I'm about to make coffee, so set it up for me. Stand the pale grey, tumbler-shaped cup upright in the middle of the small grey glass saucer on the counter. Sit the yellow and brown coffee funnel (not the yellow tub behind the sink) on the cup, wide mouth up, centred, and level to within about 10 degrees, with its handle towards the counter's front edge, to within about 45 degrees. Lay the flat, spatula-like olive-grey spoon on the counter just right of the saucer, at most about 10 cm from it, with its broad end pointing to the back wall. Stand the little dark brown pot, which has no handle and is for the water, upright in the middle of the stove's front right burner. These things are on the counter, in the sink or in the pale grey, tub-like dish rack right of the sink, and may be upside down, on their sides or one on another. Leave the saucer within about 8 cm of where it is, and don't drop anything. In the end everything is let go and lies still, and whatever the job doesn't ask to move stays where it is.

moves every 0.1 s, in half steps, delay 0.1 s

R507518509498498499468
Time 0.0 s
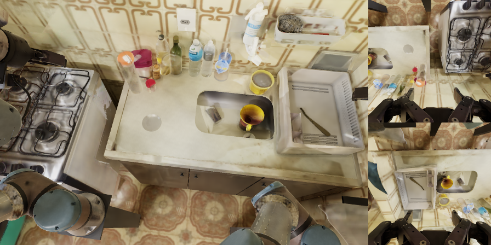C565 R627631330506588547401498515087 L406627358509587548401502515087

R514534517496496498468
R530576537491488496468
R544610554487482494490
R557642570481472494480
R564666580475466492494
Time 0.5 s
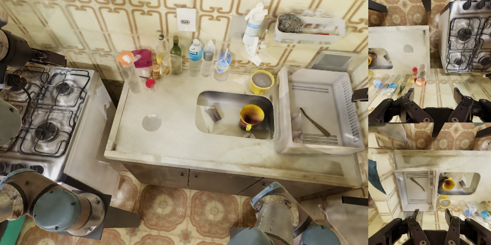C565 R630638334505589545401500511058 L406627358509587548401502515087

R569678587472458490500
R570686589468452488500
R572690590465446489500
R572692590464444489500
R572692590464442489500
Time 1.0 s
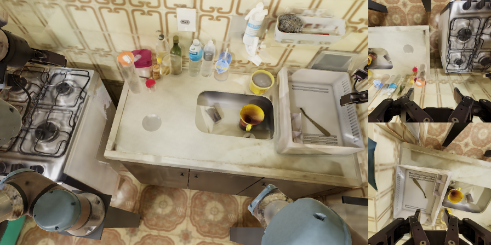C565 R642667348501596529401505486055 L406627358509587548401502515087

R574690591464440489500
R574692591465440491500
R574692591466442492500
R569690587468446493500
R565690581472450494500
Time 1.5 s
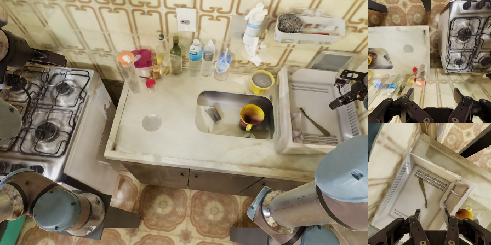C565 R653696361499599511410504456055 L406627358509587548401502515087

R549676563477460497500
R537662546482468497500
R523630527487478499500
R513604516492486499500
R507568509496492498500
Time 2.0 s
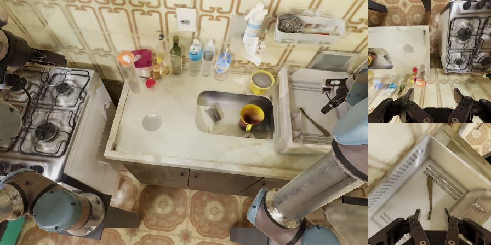C565 R659720369500600501420500440055 L406627358509587548401502515087

R502542505
R501524503
R498512499
R498506499
R498504499
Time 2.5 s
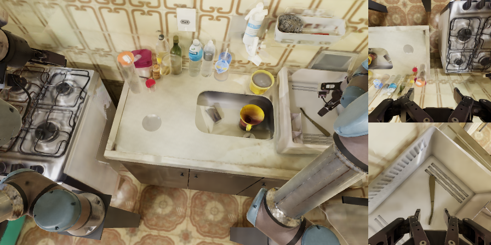C565 R660725369500600500421500439055 L406627358509587548401502515087

hold
hold
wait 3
R508510486
R516520474
R522546464
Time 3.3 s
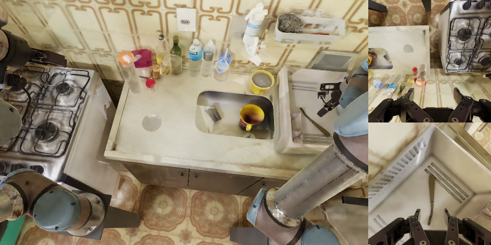C565 R660726369500600500421500439055 L406627358509587548401502515087

R526568459
R521590466499500502500
R518604473
R512602483
R507594490
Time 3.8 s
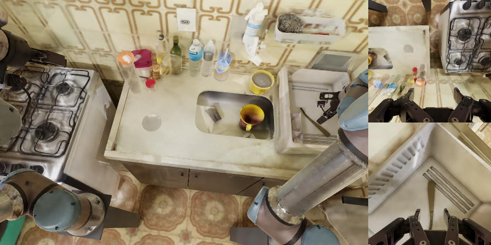C565 R663736364500600500421500438055 L406627358509587548401502515087

R503576493
R502560496
R501540498
R501524498
R503514499
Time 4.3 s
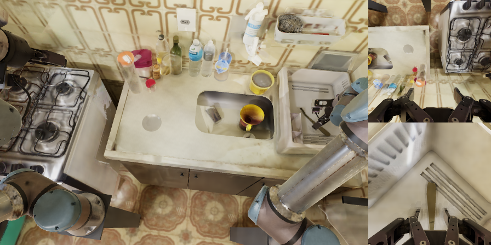C565 R663747363500600500421500438055 L406627358509587548401502515087

R503506499
hold
hold
hold
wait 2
R500500500500500500460
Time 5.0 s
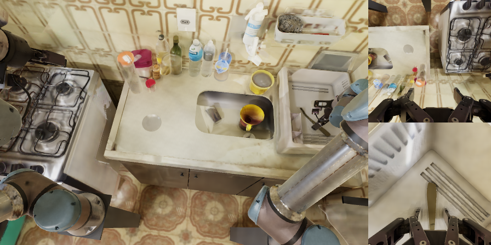C565 R663748363500600500421500439055 L406627358509587548401502515087

R502500501500500500460
R500500500500500500460
hold
R500500500500500500460
R500498500500500500470
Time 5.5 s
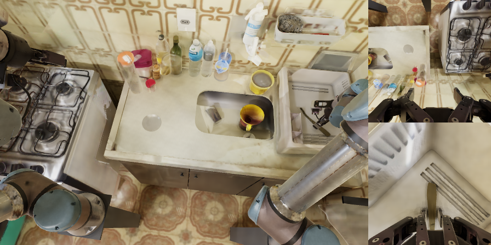C565 R664748363500600500421500439018 L406627358509587548401502515087

R500500500500500500482
R500500500500500500482
R500480500500500500482
R500460500
R493434501
R488410503
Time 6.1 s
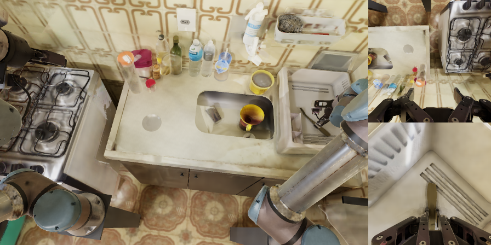C565 R663747362499600499421499439018 L406627358509587548401502515087

R455392504502492501490
R422378503504484502490
R381372503508460506490
R348372499512436512490
R320384498517412516490
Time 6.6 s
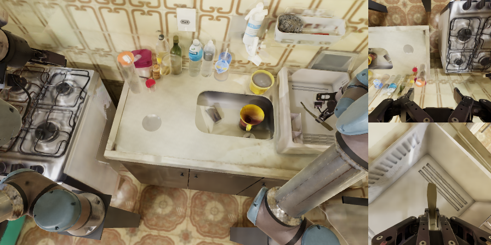C565 R653729363498600501428499431018 L406627358509587548401502515087

R304396496521394518490
R290418492523380518490
R283436489524372519490
R276460484525366517490
R273480480526362516490
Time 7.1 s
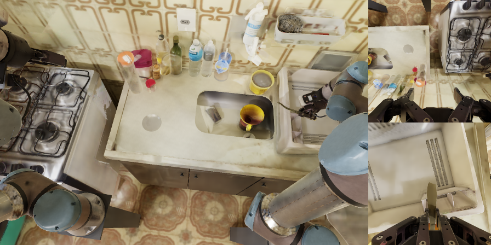C565 R626717363487599507472503404018 L406627358509587548401502515087

R272500478525362513490
R273516476525364513490
R273530476522368510490
R274540479521372507490
R275548481517380501490
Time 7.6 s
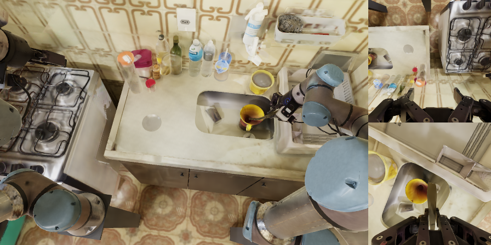C565 R588717360474596505546517413018 L406627358509587548401502515087

R277554482514386497490
R279556487512394492490
R278554493512402488490
R279552502510412482490
R278548509509422480490
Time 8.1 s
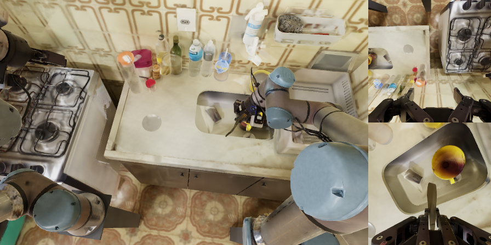C565 R555725358477597496586519453018 L406627358509587548401502515087

R277544517510432478490
R276542523510440476490
R277538532511450474490
R276536538512458472490
R279536542511468474490
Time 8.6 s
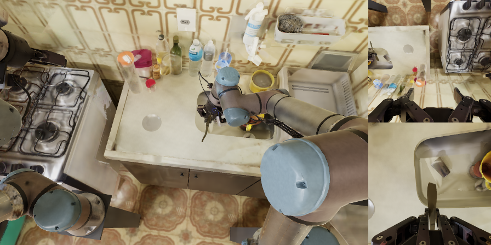C565 R522732361490599496598509484018 L406627358509587548401502515087

R283536543510476478490
R306542540509484484490
R330548535507490490490
R371558527504494495490
R404566520
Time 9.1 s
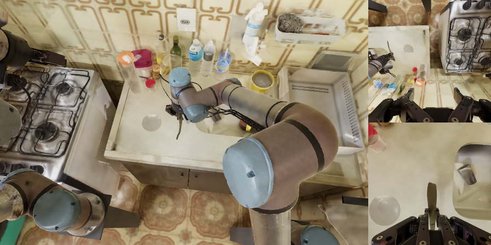C565 R493738368500600500600500495018 L406627358509587548401502515087

R438568512
R462566507
R478558506
R488550503
R493536501
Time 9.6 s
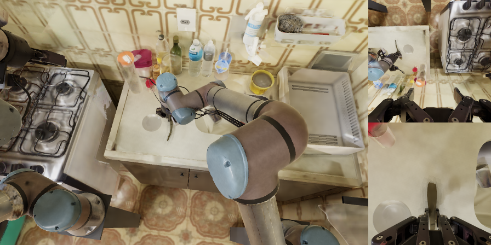C565 R486747369500600500600500495018 L406627358509587548401502515087

R497522501
R497512501
R497506501
R497504501
hold
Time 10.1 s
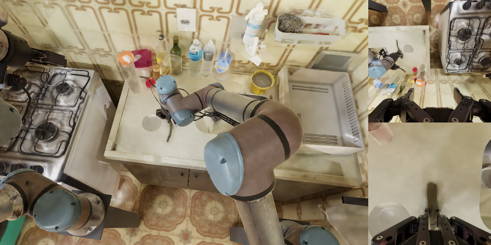C565 R485750369500600500600500495018 L406627358509587548401502515087

hold
hold
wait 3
R503498499500500500540
R503498499500500500540
R503478499500500500540
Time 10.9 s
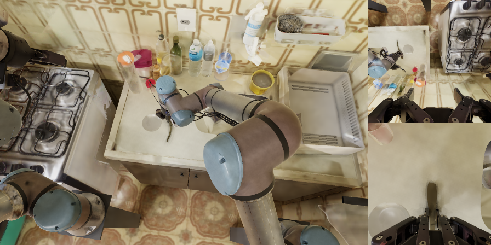C565 R485751369500600500600500495018 L406627358509587548401502515087

R503460499500500500540
R506442501500500500540
R508430501500500500540
R528430506500500500527
R545432506500500500522
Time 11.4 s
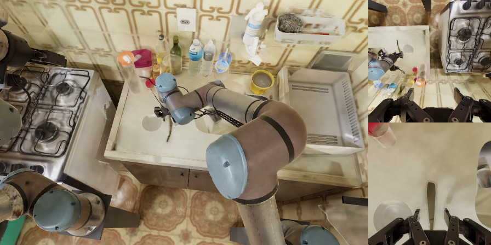C565 R486744369500600500600500495062 L406627358509587548401502515087

R590448513500500500517
R633464516500500500505
R672484520501502498500
R697498524
R691508526512538488500
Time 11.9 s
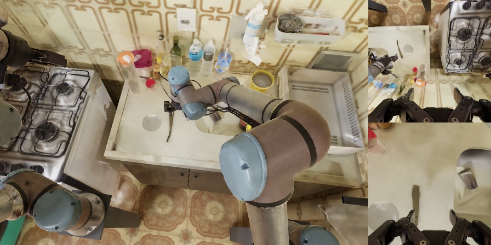C565 R500739371500600500600500495079 L406627358509587548401502515087

R677512524521570476500
R654514523530602471500
R632514522537624470500
R616516524542638474500
R604518526544644480500
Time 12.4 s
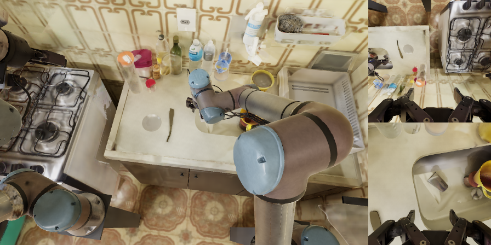C565 R526741375513599508591491458079 L406627358509587548401502515087

R579526534542646488500
R557536540541644496500
R535546546539644506500
R518552554536646513500
R524558550532648522500
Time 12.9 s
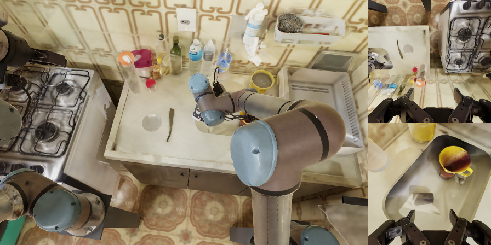C565 R537746381528595513529505404079 L406627358509587548401502515087

R535560546526648531500
R548562536518648538500
R558562532512648547500
R558568527506640551500
R557572525500634555500
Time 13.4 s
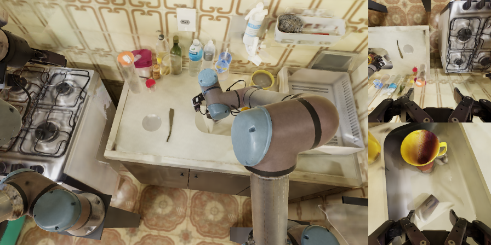C565 R543755387517598506452513413079 L406627358509587548401502515087

R541580516495614552500
R528584510492598549500
R515578505493568536500
R506572502494544524500
R502552501496524514500
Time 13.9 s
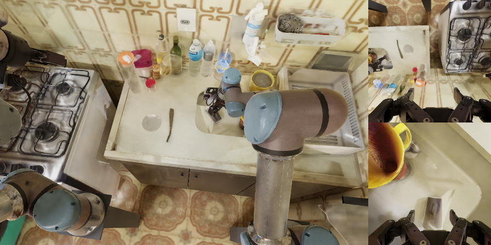C565 R548765389495600501416497446079 L406627358509587548401502515087

R501536498497512507500
R501520498498506504500
R500510500
R500506500
hold
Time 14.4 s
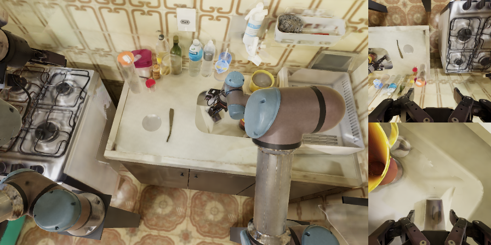C565 R548770389491600500412492453079 L406627358509587548401502515087

hold
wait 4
R493516495499498497500
R488532488
R486558487499496497500
R483580488
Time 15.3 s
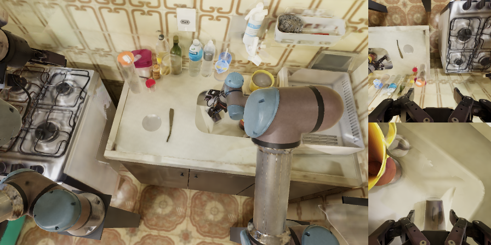C565 R548772389491600500412492453079 L406627358509587548401502515087

R486580492
R489574495
R493552497
R494534498
R496518498
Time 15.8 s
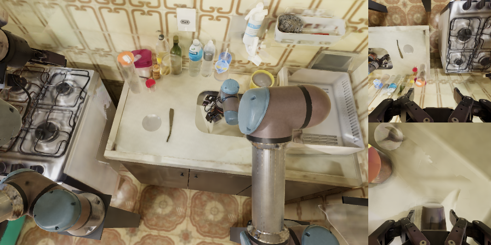C565 R546783388492600499413493452079 L406627358509587548401502515087

R496510498
R498504499
hold
hold
hold
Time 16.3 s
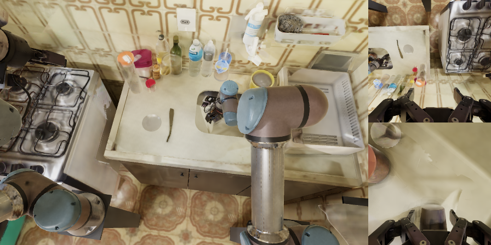C565 R545785388492600499413493452079 L406627358509587548401502515087

hold
R501498498501500498460
R501498498501500498460
R501498498500500500460
hold
R500496500500500500460
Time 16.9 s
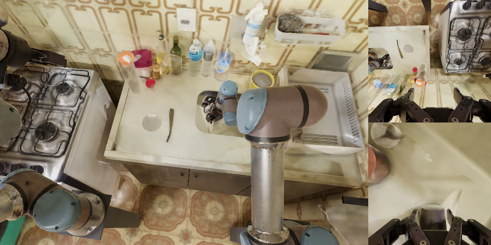C565 R545785387493600499413493452054 L406627358509587548401502515087

R500496500500500500460
R500496500500500500460
R499496502500500500460
hold
hold
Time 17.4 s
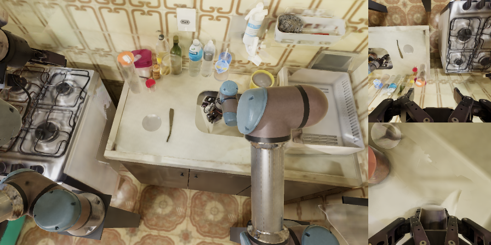C565 R545784387492600499413493452053 L406627358509587548401502515087

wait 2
R499478502 L514514504498502499500
R500456500 L530530506496502500500
R497410497 L564564514489508500500
R493372491 L593594521483510499500
R476340474512498498490 L619620527475516498500
R461322459523498497490 L638638529467520496500
R439314439542496499490 L648650531460522496500
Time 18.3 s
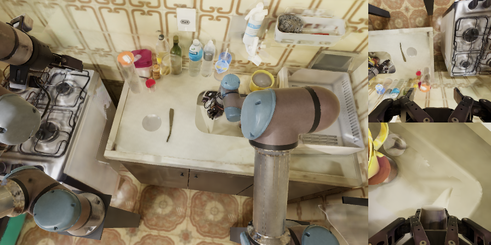C565 R544770387493600501413494452053 L417637361511590542402503519087

R422312423558496501490 L654656532456524496500
R405316411573494508490 L657660531453524497500
R394320402584494512490 L657660531451526498500
R381326398590492524490 L657662531451524498500
R373332395593490532490 L659658532452522499500
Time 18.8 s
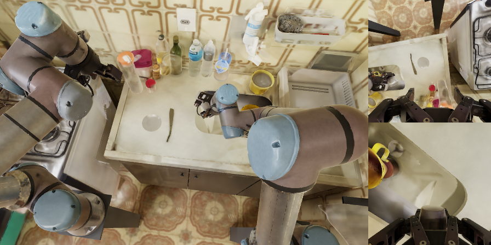C565 R530739375490593536414510450053 L442663366517597516405511531087

R355350402590488539490 L653658529456520501500
R342366412587484546490 L649656528461518500500
R325412442579482549490 L622648520467514501500
R314456467573478553490 L599640512473510501500
R304488500564474554490 L567616505482508501500
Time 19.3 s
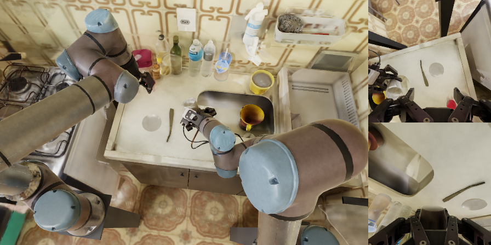C565 R509721365471567569415514450053 L461684370517598495408518536087

R297508526558472553490 L546594500489504500500
R310512536547474547490 L527564499494502499500
R328514541537476540490 L515542496
R361512534527482529490 L508524497
R392508527517486521490 L503512497
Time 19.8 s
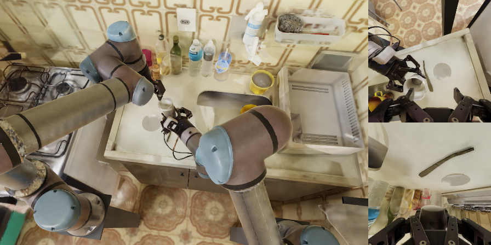C565 R480720369448535578419508442053 L468697370517598489409520537087

R429506517510492511490 L501506498
R457506510504496506490
R478506506
R490506502
R496506500
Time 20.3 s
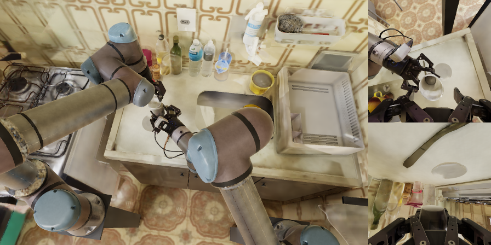C565 R469720372442526577421506439053 L469698370517598488409520537087

R498506499
R501506498
R501506498
hold
hold
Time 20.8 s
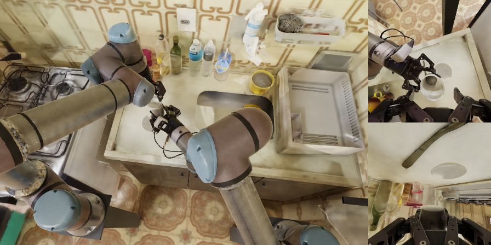C565 R469721372442527577421506439053 L469698370517598488409520537087

hold
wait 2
L503516497503500499500
L509534495503500497500
L512558492
L516576489
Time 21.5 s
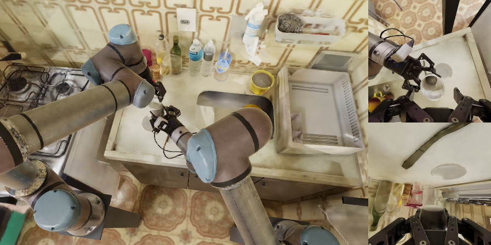C565 R469721371442527577421506439053 L469700370518598489409520537087

L515576491
L515570491
L509550493
L506532496
L503518497
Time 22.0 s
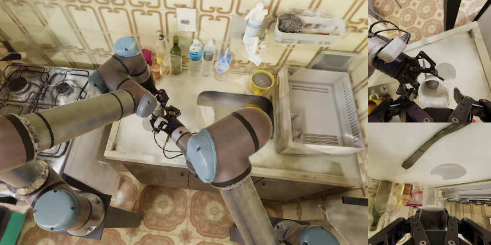C565 R469721371442527577421506439053 L471709368518598490409521537087

L501510498
L500504500
hold
hold
hold
L500500500500500500460
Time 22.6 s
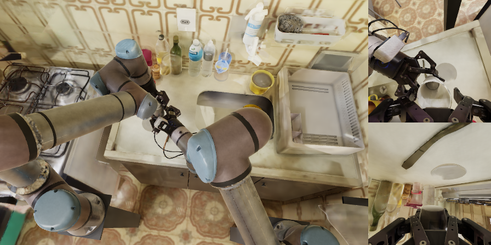C565 R469721371442527577421506439053 L471711368518598490409521537087

L500500500500500500460
L500498500500500500460
hold
L500498500500500500460
L500498500502500501460
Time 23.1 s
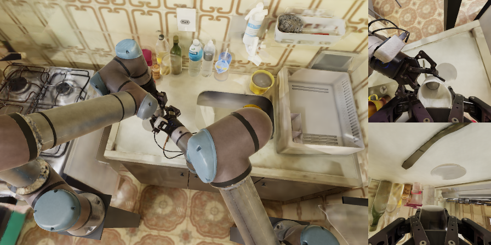C565 R469721371442527577421506439053 L471711368518598490409521537066

L500498500502500501460
L500498500502500501460
hold
hold
hold
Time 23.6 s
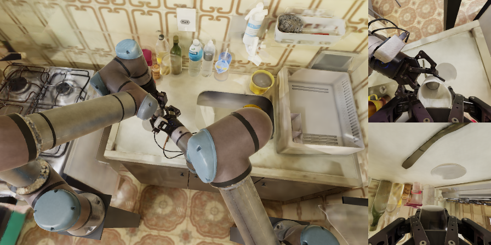C565 R469721371442526577421506439053 L471711368518598491409520537066

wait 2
R500500500500500500534
R500500500500500500534
R501500498500500500534
R501500498500500500534
R513494484500500500532
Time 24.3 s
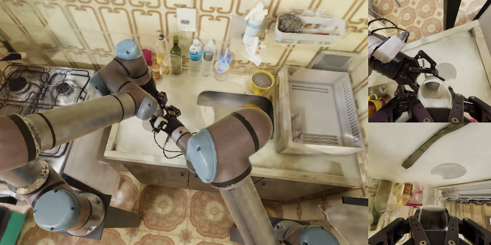C565 R469721372442526577421506439071 L471711368518598491409520537066

R525490467500500500516
R544486454
R559484445
R588488447495500491500 L486516496501504503490
R614492453490502483500 L474530495505506509490
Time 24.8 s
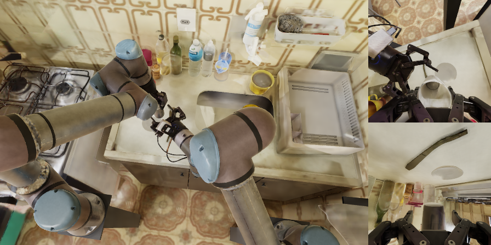C565 R474719367442526577421506439087 L471711368518598491409520537066

R652500466478504471500 L452550490510514517490
R682506476469506461500 L434564487515520526490
R707512485459506454500 L442580488518524529490
R721514489452506451500 L451590492519524532490
R727508489448504454500 L469586495514518523490
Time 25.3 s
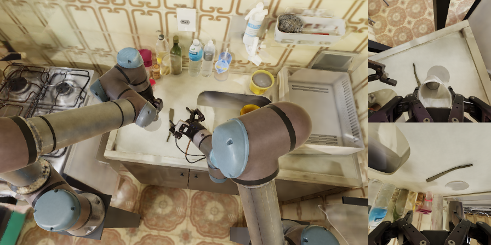C565 R497718363450544575421512440087 L465718367508600495411510544066

R730502486445502456500 L482578497511512516490
R729484479447500466500 L492554499505508509490
R726468471448500473500 L496534500502504505490
R709434455454498485500 L498520499
R694408444460498491500 L500510500
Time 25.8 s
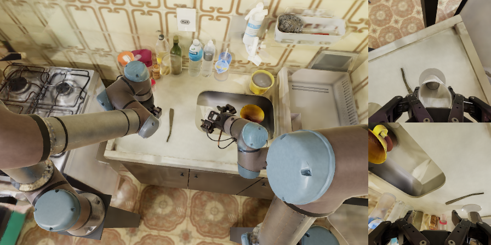C565 R535716362464573558423512437087 L462728366500600499414500551066

R670378430470498498500 L500506500
R652358420478498501500
R646356419488500503500
R648360420494500504500
R640380432
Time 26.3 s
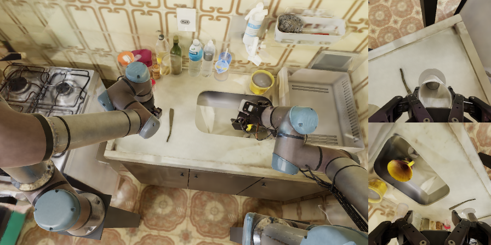C565 R561697352465581548423504436087 L462729366499600499414500551066

R631396443
R606422456503500503500
R584440467
R555462478
R534478486
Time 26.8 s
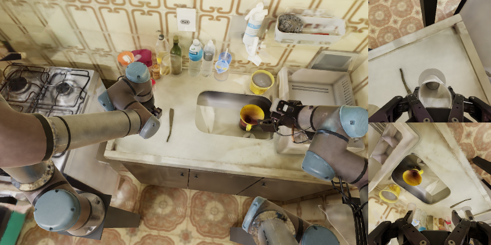C565 R578683345464580548423504436087 L462729366499600499414500551066

R518488493
R508494497
hold
hold
hold
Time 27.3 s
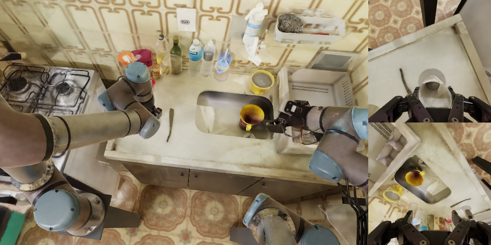C565 R580682344463579549423504436087 L462729366499600499414500551066

hold
hold
L501514503502500496490
L502530505
L502540505
L501546503
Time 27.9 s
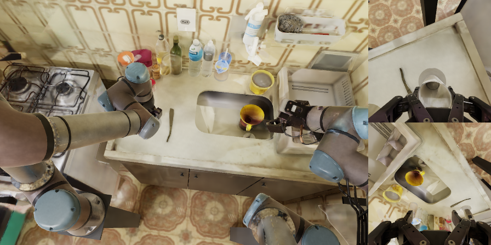C565 R580682344463579548423504436087 L462730366500600500414500551066

L501536503
L500524500
L500514500
L500508500
L500504500
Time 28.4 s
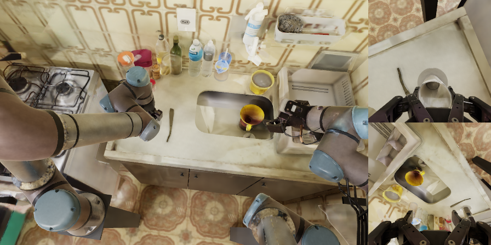C565 R580682344463579548423504436087 L462735367501600500414501551066

hold
hold
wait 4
L500500500501500498522
L500498500501500498522
L500498500501500498522
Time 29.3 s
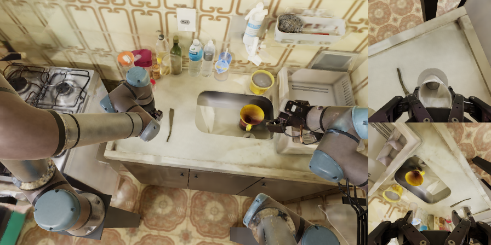C565 R580682344463579548423504436087 L462735367501600500414501551066

L500498500500500500522
L500478500502500501522
L500458500502500501508
L502438501
L506424501
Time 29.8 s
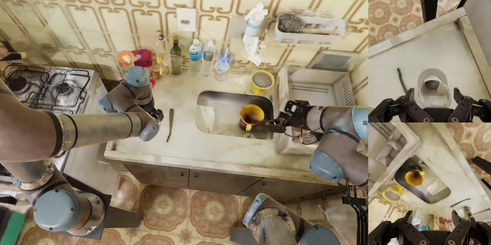C565 R580682344463579548423504436087 L462733366501600501414501551088

L519426502
L530432502501496498500
L565450506502492496500
L598466510505486493500
L641486511507478490500
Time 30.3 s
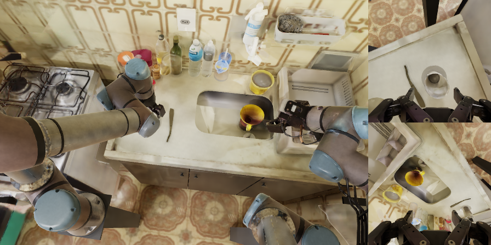C565 R580682344463579548423504436087 L467723367502600501413501549088

L673504514509472484500
L696520515511464481500
L710528514510458476500
L716534515509454474500
L720536515506452470500
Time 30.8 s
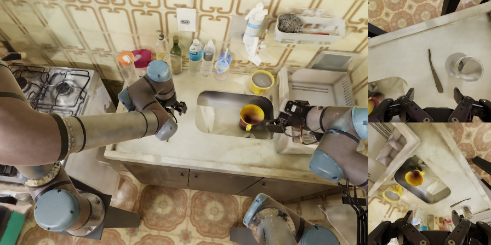C565 R580682344463579548423504436087 L494724369511599508406508534088

L720538515505450467500
L720538515502450464500
L720538515499450462500
L721538513497450462500
L721540513494454463500
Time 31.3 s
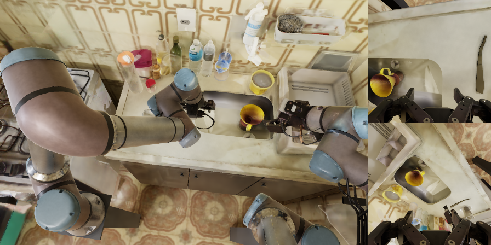C565 R580682344463579548423504436087 L523729372524596514403522511088

L721542513492456464500
L714548514491462466500
L706556517489466469500
L671570517490472474500
L641582517491478481500
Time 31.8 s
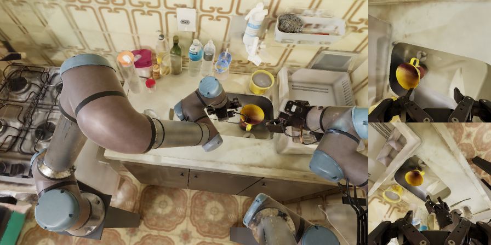C565 R580682344463579548423504436087 L558737375539591517410541487088

L600578515493486486500
L569572512497492492500
L543552507497496497500
L524534504
L514520502
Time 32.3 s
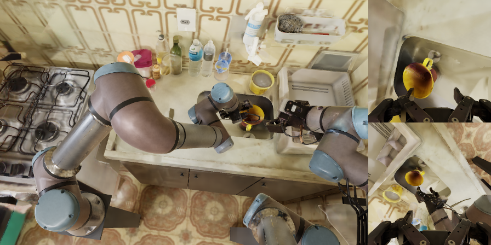C565 R580682344463579548423504436087 L570746377543589517413546481088

L509510500
L504506500
L503504499
hold
hold
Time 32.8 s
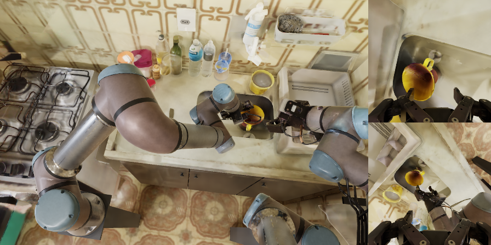C565 R580682344463579548423504436087 L572748377543589517413546481088

hold
hold
hold
L500500500501500498460
L500500500501500498460
L500500500501500498460
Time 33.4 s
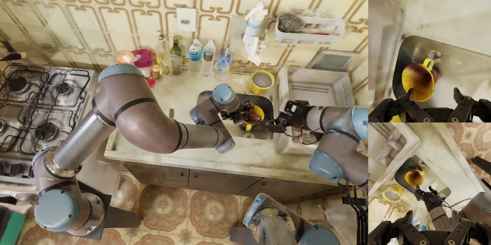C565 R580682344463579548423504436087 L572748377543589517413546481088

hold
L507516499499500497460
L513530499497500497467
L525554502497500497482
L536568507497500497482
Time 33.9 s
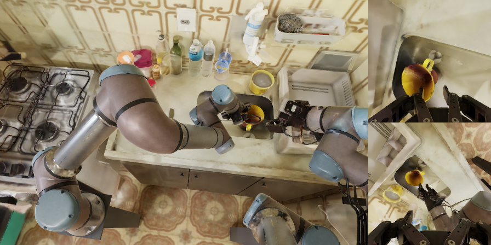C565 R580682344463579548423504436087 L572749377544588517414547481045

L535566509497500497486
L533562510499500497495
L523544508
L515528505
L510514502
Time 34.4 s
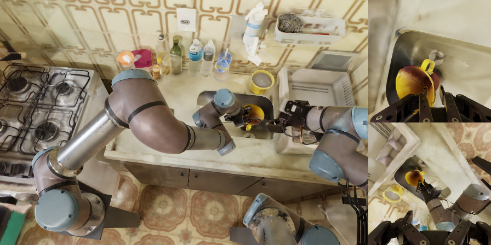C565 R580682344463579548423504436087 L577758378545588516414548480030

L506506501
L504502502
hold
hold
hold
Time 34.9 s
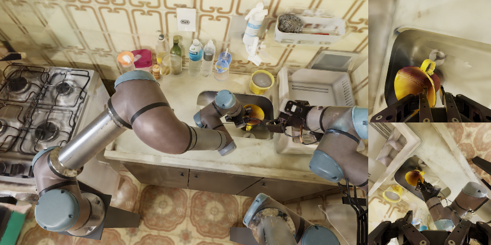C565 R580682344463579548423504436087 L578760378546588516415548480030

hold
hold
L498498499500500500470
L498496499500500500470
L498496499500500500470
L500496500
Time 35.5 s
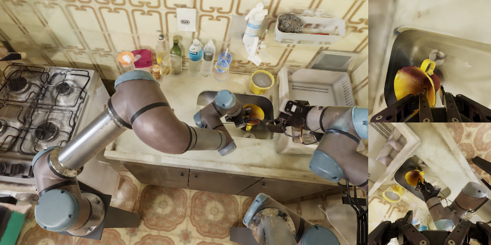C565 R580682344463579548423504436087 L578760378545588516414548480022

L500498500500500500478
L500498500500500500494
L500500500500500500494
L500500500500500500494
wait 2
L500478500
L500456500
L496410500
L489374500
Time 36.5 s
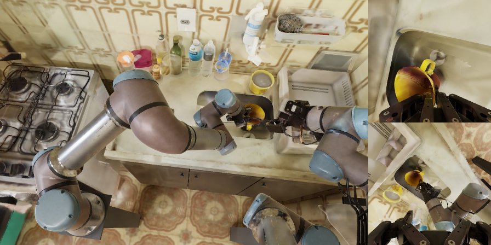C565 R580682344463579548423504436087 L578756378545588516414548480006

L464358498
L440354493
L392368488499502502494
L355380483498502504494
L321398479
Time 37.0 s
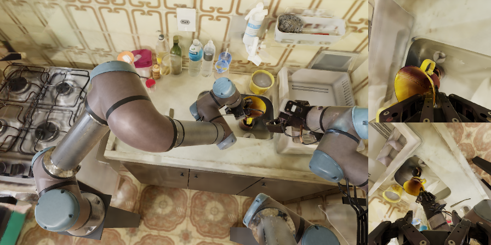C565 R580682344463579548423504436087 L569736377545588516414547480006

L299410476498502506494
L287420473
L281426473497502503494
L279430472
L277432471496502500494
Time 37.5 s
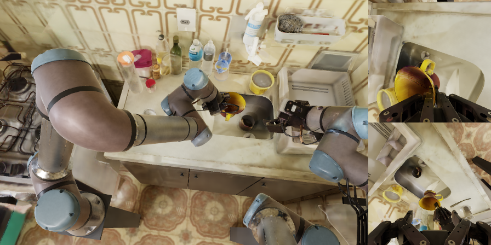C565 R580682344463579548423504436087 L538722374543589514413545480006

L277434471
L277434471
L277436471
L277436471496502498494
L277436471
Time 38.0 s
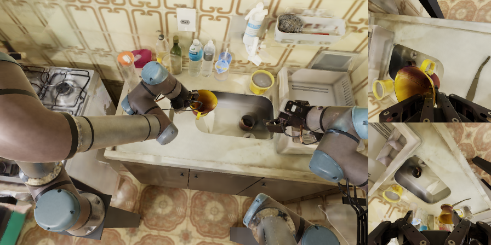C565 R580682344463579548423504436087 L508713370543589513413545480006

L277436471
L279438472
L282440471497500497494
L300450474
L319460476
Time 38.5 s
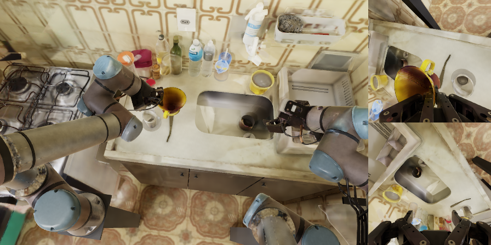C565 R580682344463579548423504436087 L471702366544589511413546480006

L358488480
L390514483
L429534489
L457548493
L477540497
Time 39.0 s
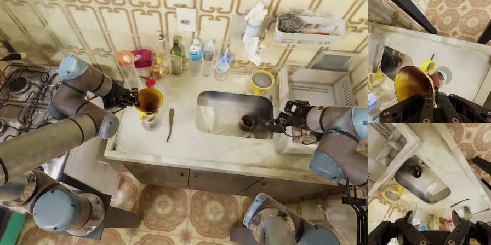C565 R580682344463579548423504436087 L453702364545589511414546480006

L490530498
L494518498
L498510499
L500506500
hold
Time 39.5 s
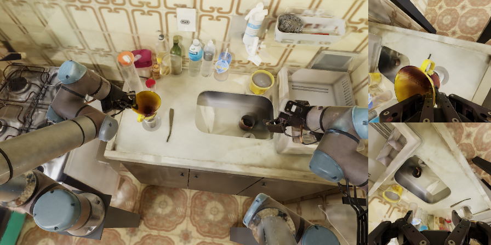C565 R580682344463579548423504436087 L451706364545589511414546480006

hold
hold
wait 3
L500514500
L500528500499500497494
L500538500
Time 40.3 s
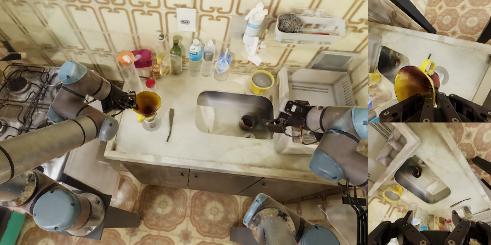C565 R580682344463579548423504436087 L451707364545589511414546480006

L500540500
L501532498
L501520498
L500512500
L500506500
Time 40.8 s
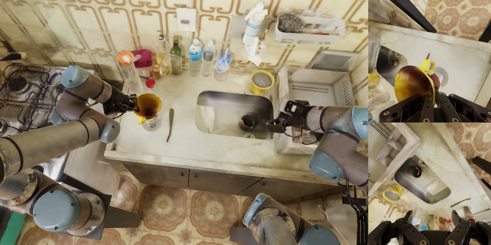C565 R580682344463579548423504436087 L451712364546588510414547480006

hold
hold
hold
hold
R500482500 L500498500500500500526
R500462500 L500498500500500500526
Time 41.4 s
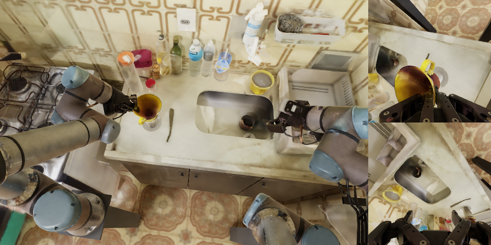C565 R580682344463579548423504436087 L451712364546588510414547480006

R500434500 L500498500500500500526
R500412500 L498498499500500500526
R500412500 L490480498500500500521
R500420500 L482462497
R500444500 L479450493
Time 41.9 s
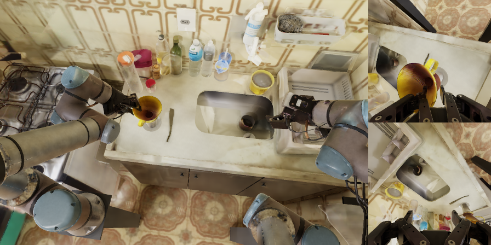C565 R580671344463579548423504436087 L451711363546588510414547479032

R500464500 L479440493
R500480500 L484440491
R500490500 L491442492
R500494500 L502444490
L512446488
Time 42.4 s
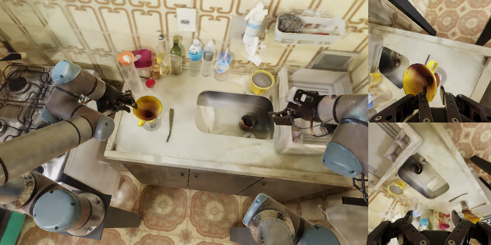C565 R580667344463579548423504436087 L448704362546588510414547479032

L537434481
L559424473
L597410463501492503500
L628398455503482503500
L661404456508460508500
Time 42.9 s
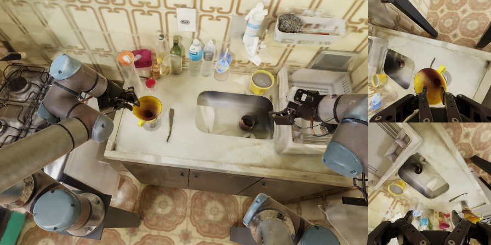C565 R580667344463579548423504436087 L455693359546588510414547479032

L682412457511440509500
L695450471515422506500
L703486483519408502500
L694540505524402495500
L681584524527400488500
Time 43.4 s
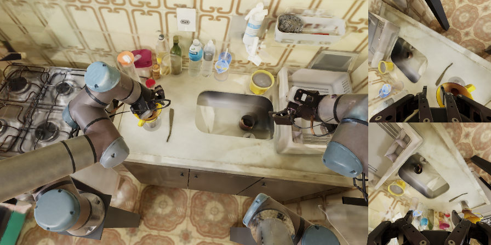C565 R580667344463579549423504436087 L481684354534590528422544455032

L657624540527404483500
L637652551527410479500
L618674560522424479500
L605686565519436480500
L599690569513454486500
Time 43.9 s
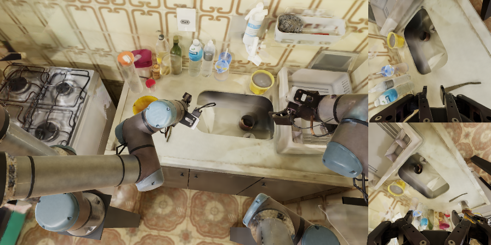C565 R580667344463579548423504436087 L506705361520582554458557430032

L596694570506470492500
L599694569497490501500
L602694570492506509500
L615686567482526521500
L628678566474540530500
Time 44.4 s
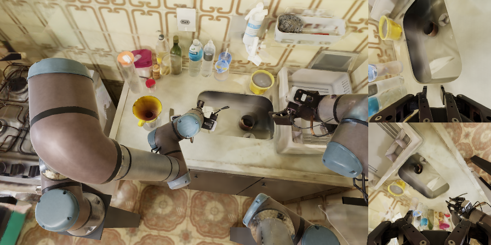C565 R580667344463579548423504436087 L521734372515581556464558426032

L650656556466558538500
L668636551459570543500
L687604537453582547500
L699576527449588548500
L701548515448588545500
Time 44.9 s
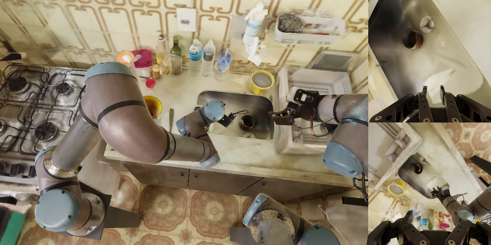C565 R580667344463579548423504436087 L543753379512592537434536433032

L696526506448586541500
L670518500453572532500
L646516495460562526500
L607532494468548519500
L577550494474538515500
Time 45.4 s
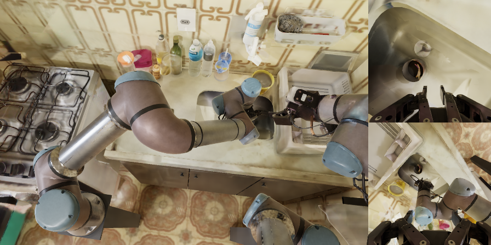C565 R580667344463579548423504436087 L573758380501600507407504464032

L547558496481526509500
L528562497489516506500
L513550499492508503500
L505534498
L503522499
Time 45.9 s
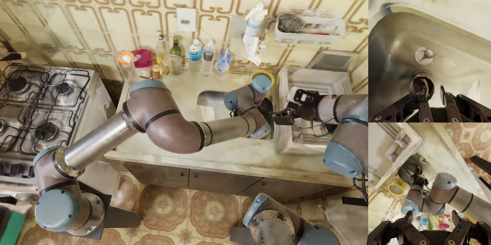C565 R580667344463579548423504436087 L579766380498600500403498474032

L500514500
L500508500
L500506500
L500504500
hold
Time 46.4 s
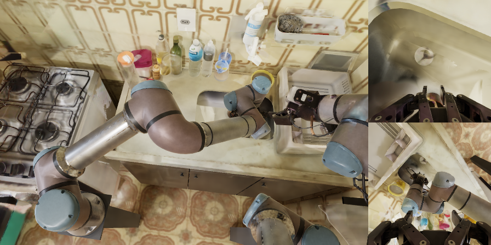C565 R580667344463579548423504436087 L579767380498600499403498474032

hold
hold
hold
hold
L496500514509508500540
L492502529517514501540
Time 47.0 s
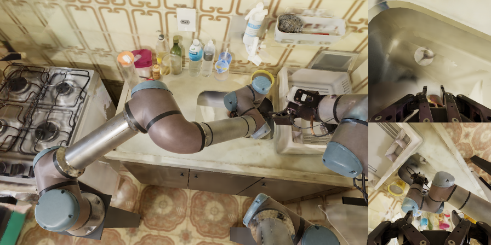C565 R580667344463579548423504436087 L579768380498600499403498474032

L485504555532524503540
L480504572542532503540
L479502584549536502540
L477502588551538503531
L480500576545534502516
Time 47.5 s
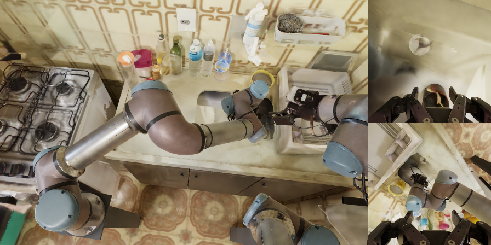C565 R580667344463579548423504436087 L576769388497599515401500487072

L483498565539528501515
L488498543526518500512
L493496525517512501500
L496496514509506500500
L499494506
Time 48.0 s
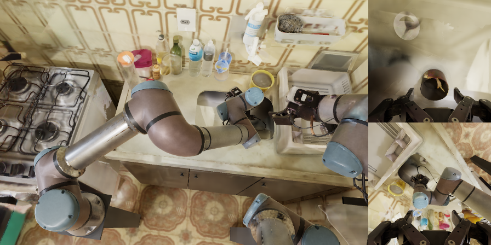C565 R580667344463579548423504436087 L573770397500594533400500500087

L501494503
L502494501
L502494501
L503496499
hold
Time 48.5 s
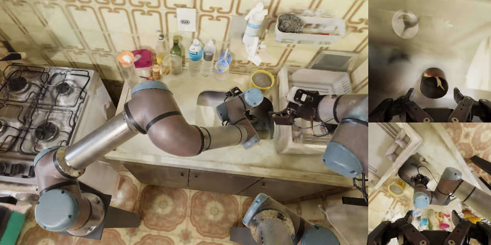C565 R580667344463579548423504436087 L573769398500594534400500501087

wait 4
L495516502
L491532505
L491554511
L490576518
L493574521
L496566520
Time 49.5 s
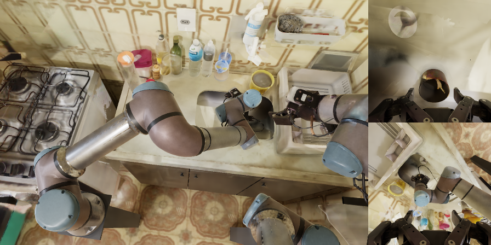C565 R580667344463579548423504436087 L573774398501594534400500501087

L497548516
L497532512
L497520507
L498512504
L497510503
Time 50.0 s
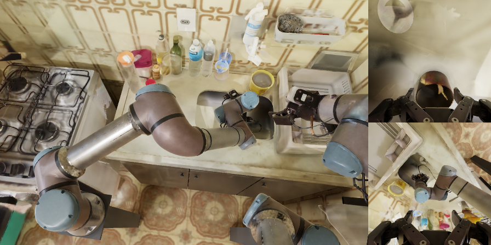C565 R580667344463579548423504436087 L573780400501594534400500501087

L497506501
L497504501
hold
hold
hold
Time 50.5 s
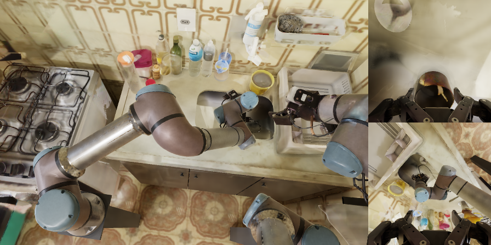C565 R580667344463579548423504436087 L572781401501594534400500501087

hold
L501498498499500502460
L501498498499500502460
L501496498499500502460
L503496499
L503496499500500500460
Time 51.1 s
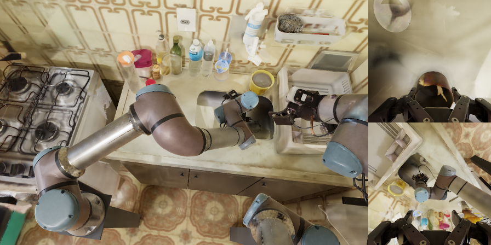C565 R580667344463579548423504436087 L572781401500594534400499501076

L503496499500500500460
L503496499501500498460
L502496501501500498460
L502496501
hold
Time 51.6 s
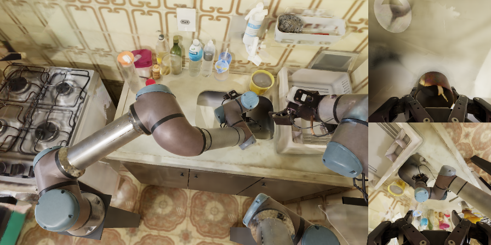C565 R580667344463579548423504436087 L572781400500594534400500501076

hold
hold
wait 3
L500480500
L500458500
L498426499
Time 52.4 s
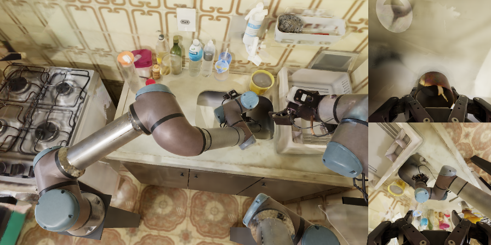C565 R580667344463579548423504436087 L573780401501594534400500501076

L495404496
L489390491
L482386486
L463374471500494500490
L445362456498490499490
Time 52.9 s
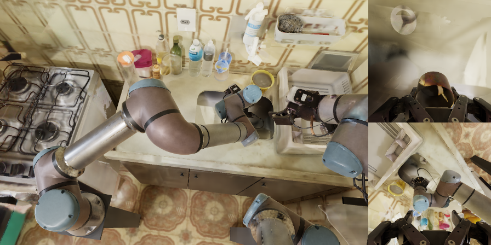C565 R580667344463579548423504436087 L571764399500594534400500501076

L420350439499478497490
L399342426498466495490
L382340416499456493490
L369340411500448491490
L356346409500442491490
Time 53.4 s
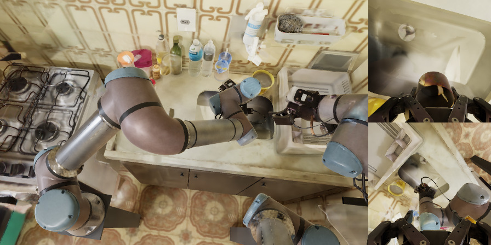C565 R580667344463579548423504436087 L560743391498594533401502488076

L347350410500438491490
L337356414500434491490
L331360418500432491490
L323368426500430491490
L315372433500430491490
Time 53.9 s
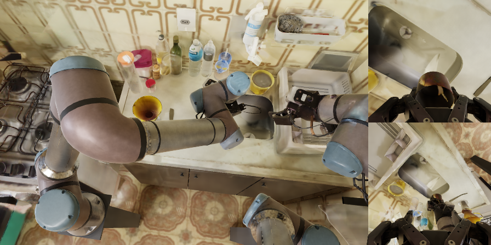C565 R580667344463579548423504436087 L534718377492595531412508453076

L307382443500428491490
L298388452500428491490
L292398462501428494490
L287404469500428496490
L284414476500430496490
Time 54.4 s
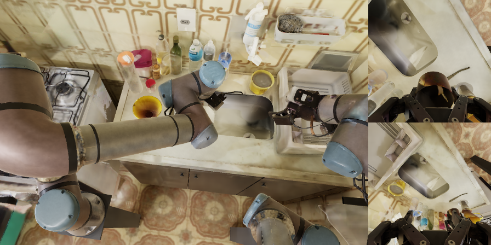C565 R580667344463579548423504436087 L505701369485595527436511424076

L279422481501432498490
L277432486501434498490
L274438489500436500490
L272448493497438501490
L269456494497440501490
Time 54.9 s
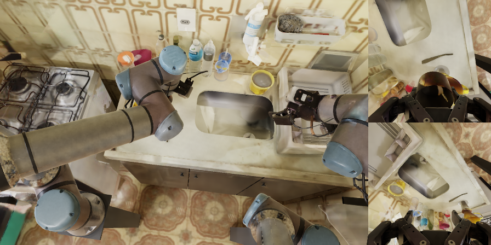C565 R580667344463579548423504436087 L475690367479595521463512408076

L268466493497444503490
L268474493497448503490
L267486491496452505490
L266496488496454505490
L265508483493458506490
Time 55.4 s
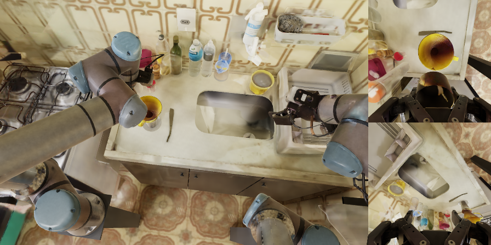C565 R580667344463579548423504436087 L437685367472595512493510401076

L267518480493462506490
L269530474491466505490
L271540471491468505490
L272550467491472505490
L276558464491474505490
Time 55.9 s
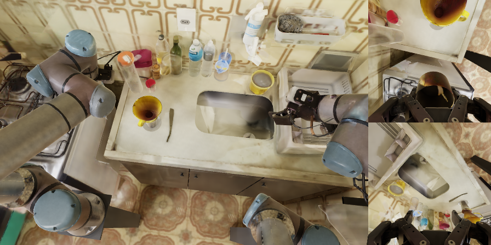C565 R580667344463579548423504436087 L402689364468595502511506401076

L280568459492478503490
L282576456490480502490
L287586454490484502490
L288592452490486502490
L298600452492490503490
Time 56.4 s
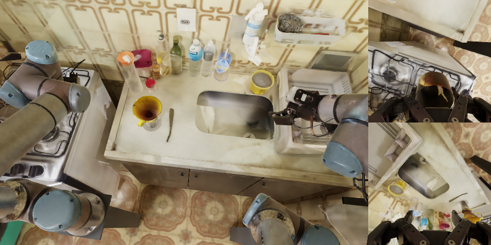C565 R580667344463579548423504436087 L369699358467594495522502402076

L305608453495494502490
L338612461
L368616467
L413604475
L444592482
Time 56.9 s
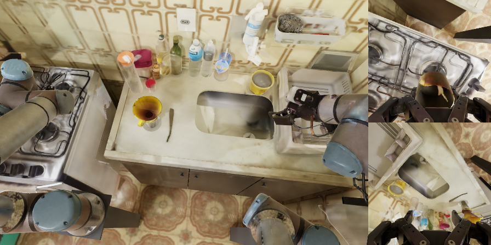C565 R580667344463579548423504436087 L344715352467594492525501403076

L470574489
L483560493
L491542496
L494526498
L496516498
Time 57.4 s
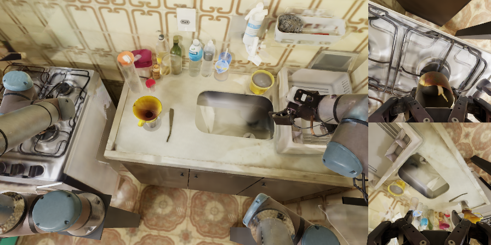C565 R580667344463579548423504436087 L341725351467594492525501403076

L498508499
L498506499
hold
hold
hold
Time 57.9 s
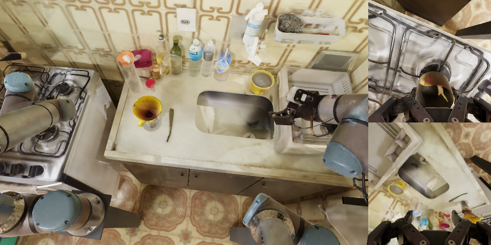C565 R580667344463579548423504436087 L340726351467594492525501403076

hold
hold
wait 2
L502498501500498500514
L502498501500498500512
L502496501500498500512
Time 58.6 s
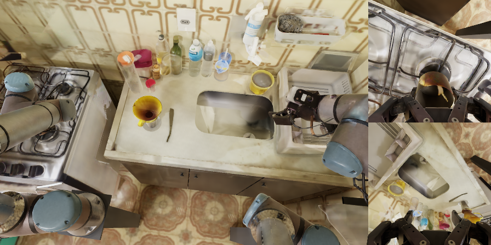C565 R580667344463579548423504436087 L340726351467594492525500403076

L502496501500500500512
L507478503500500500512
L513460506
L526420509
L536384511
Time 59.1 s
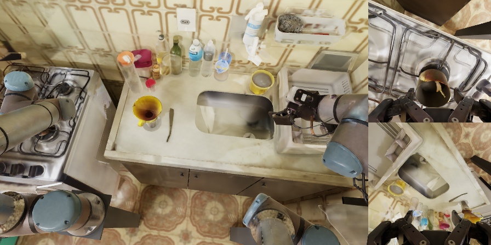C565 R580667344463579548423504436087 L341723351467594491525500403088

L540352513
L541332511
L535338509
L530348506
L523378503
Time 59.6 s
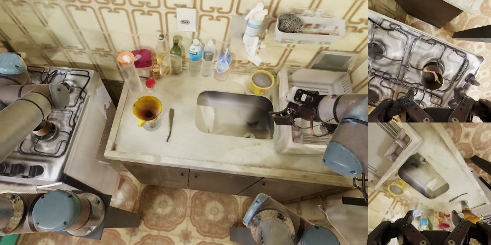C565 R580667344463579548423504436087 L347701353467594491525500403088

L518404503
L512436503
L508460501
L506478502
L504488502
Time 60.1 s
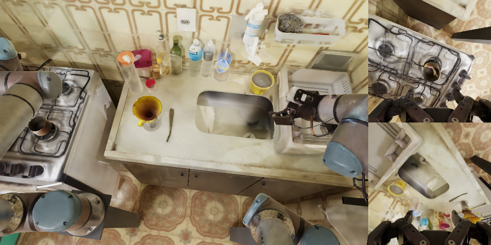C565 R580667344463579548423504436087 L349690353467594491525500403088

L502494501
L501496503
hold
hold
hold
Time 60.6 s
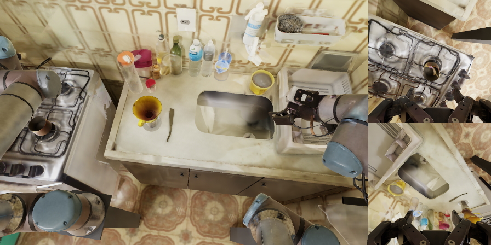C565 R580667344463579548423504436087 L349689353467594491525500403088

hold
hold
hold
hold
hold
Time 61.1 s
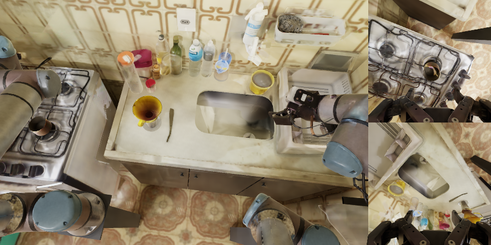C565 R580667344463579548423504436087 L349689353467594491525500403088

hold
hold
hold
hold
hold
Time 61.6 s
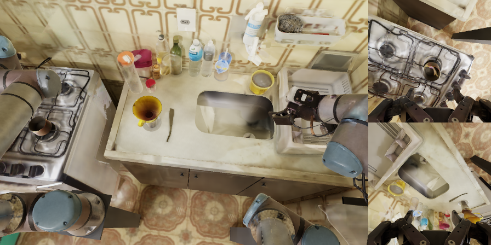C565 R580667344463579548423504436087 L349689354467594491525500403088

done
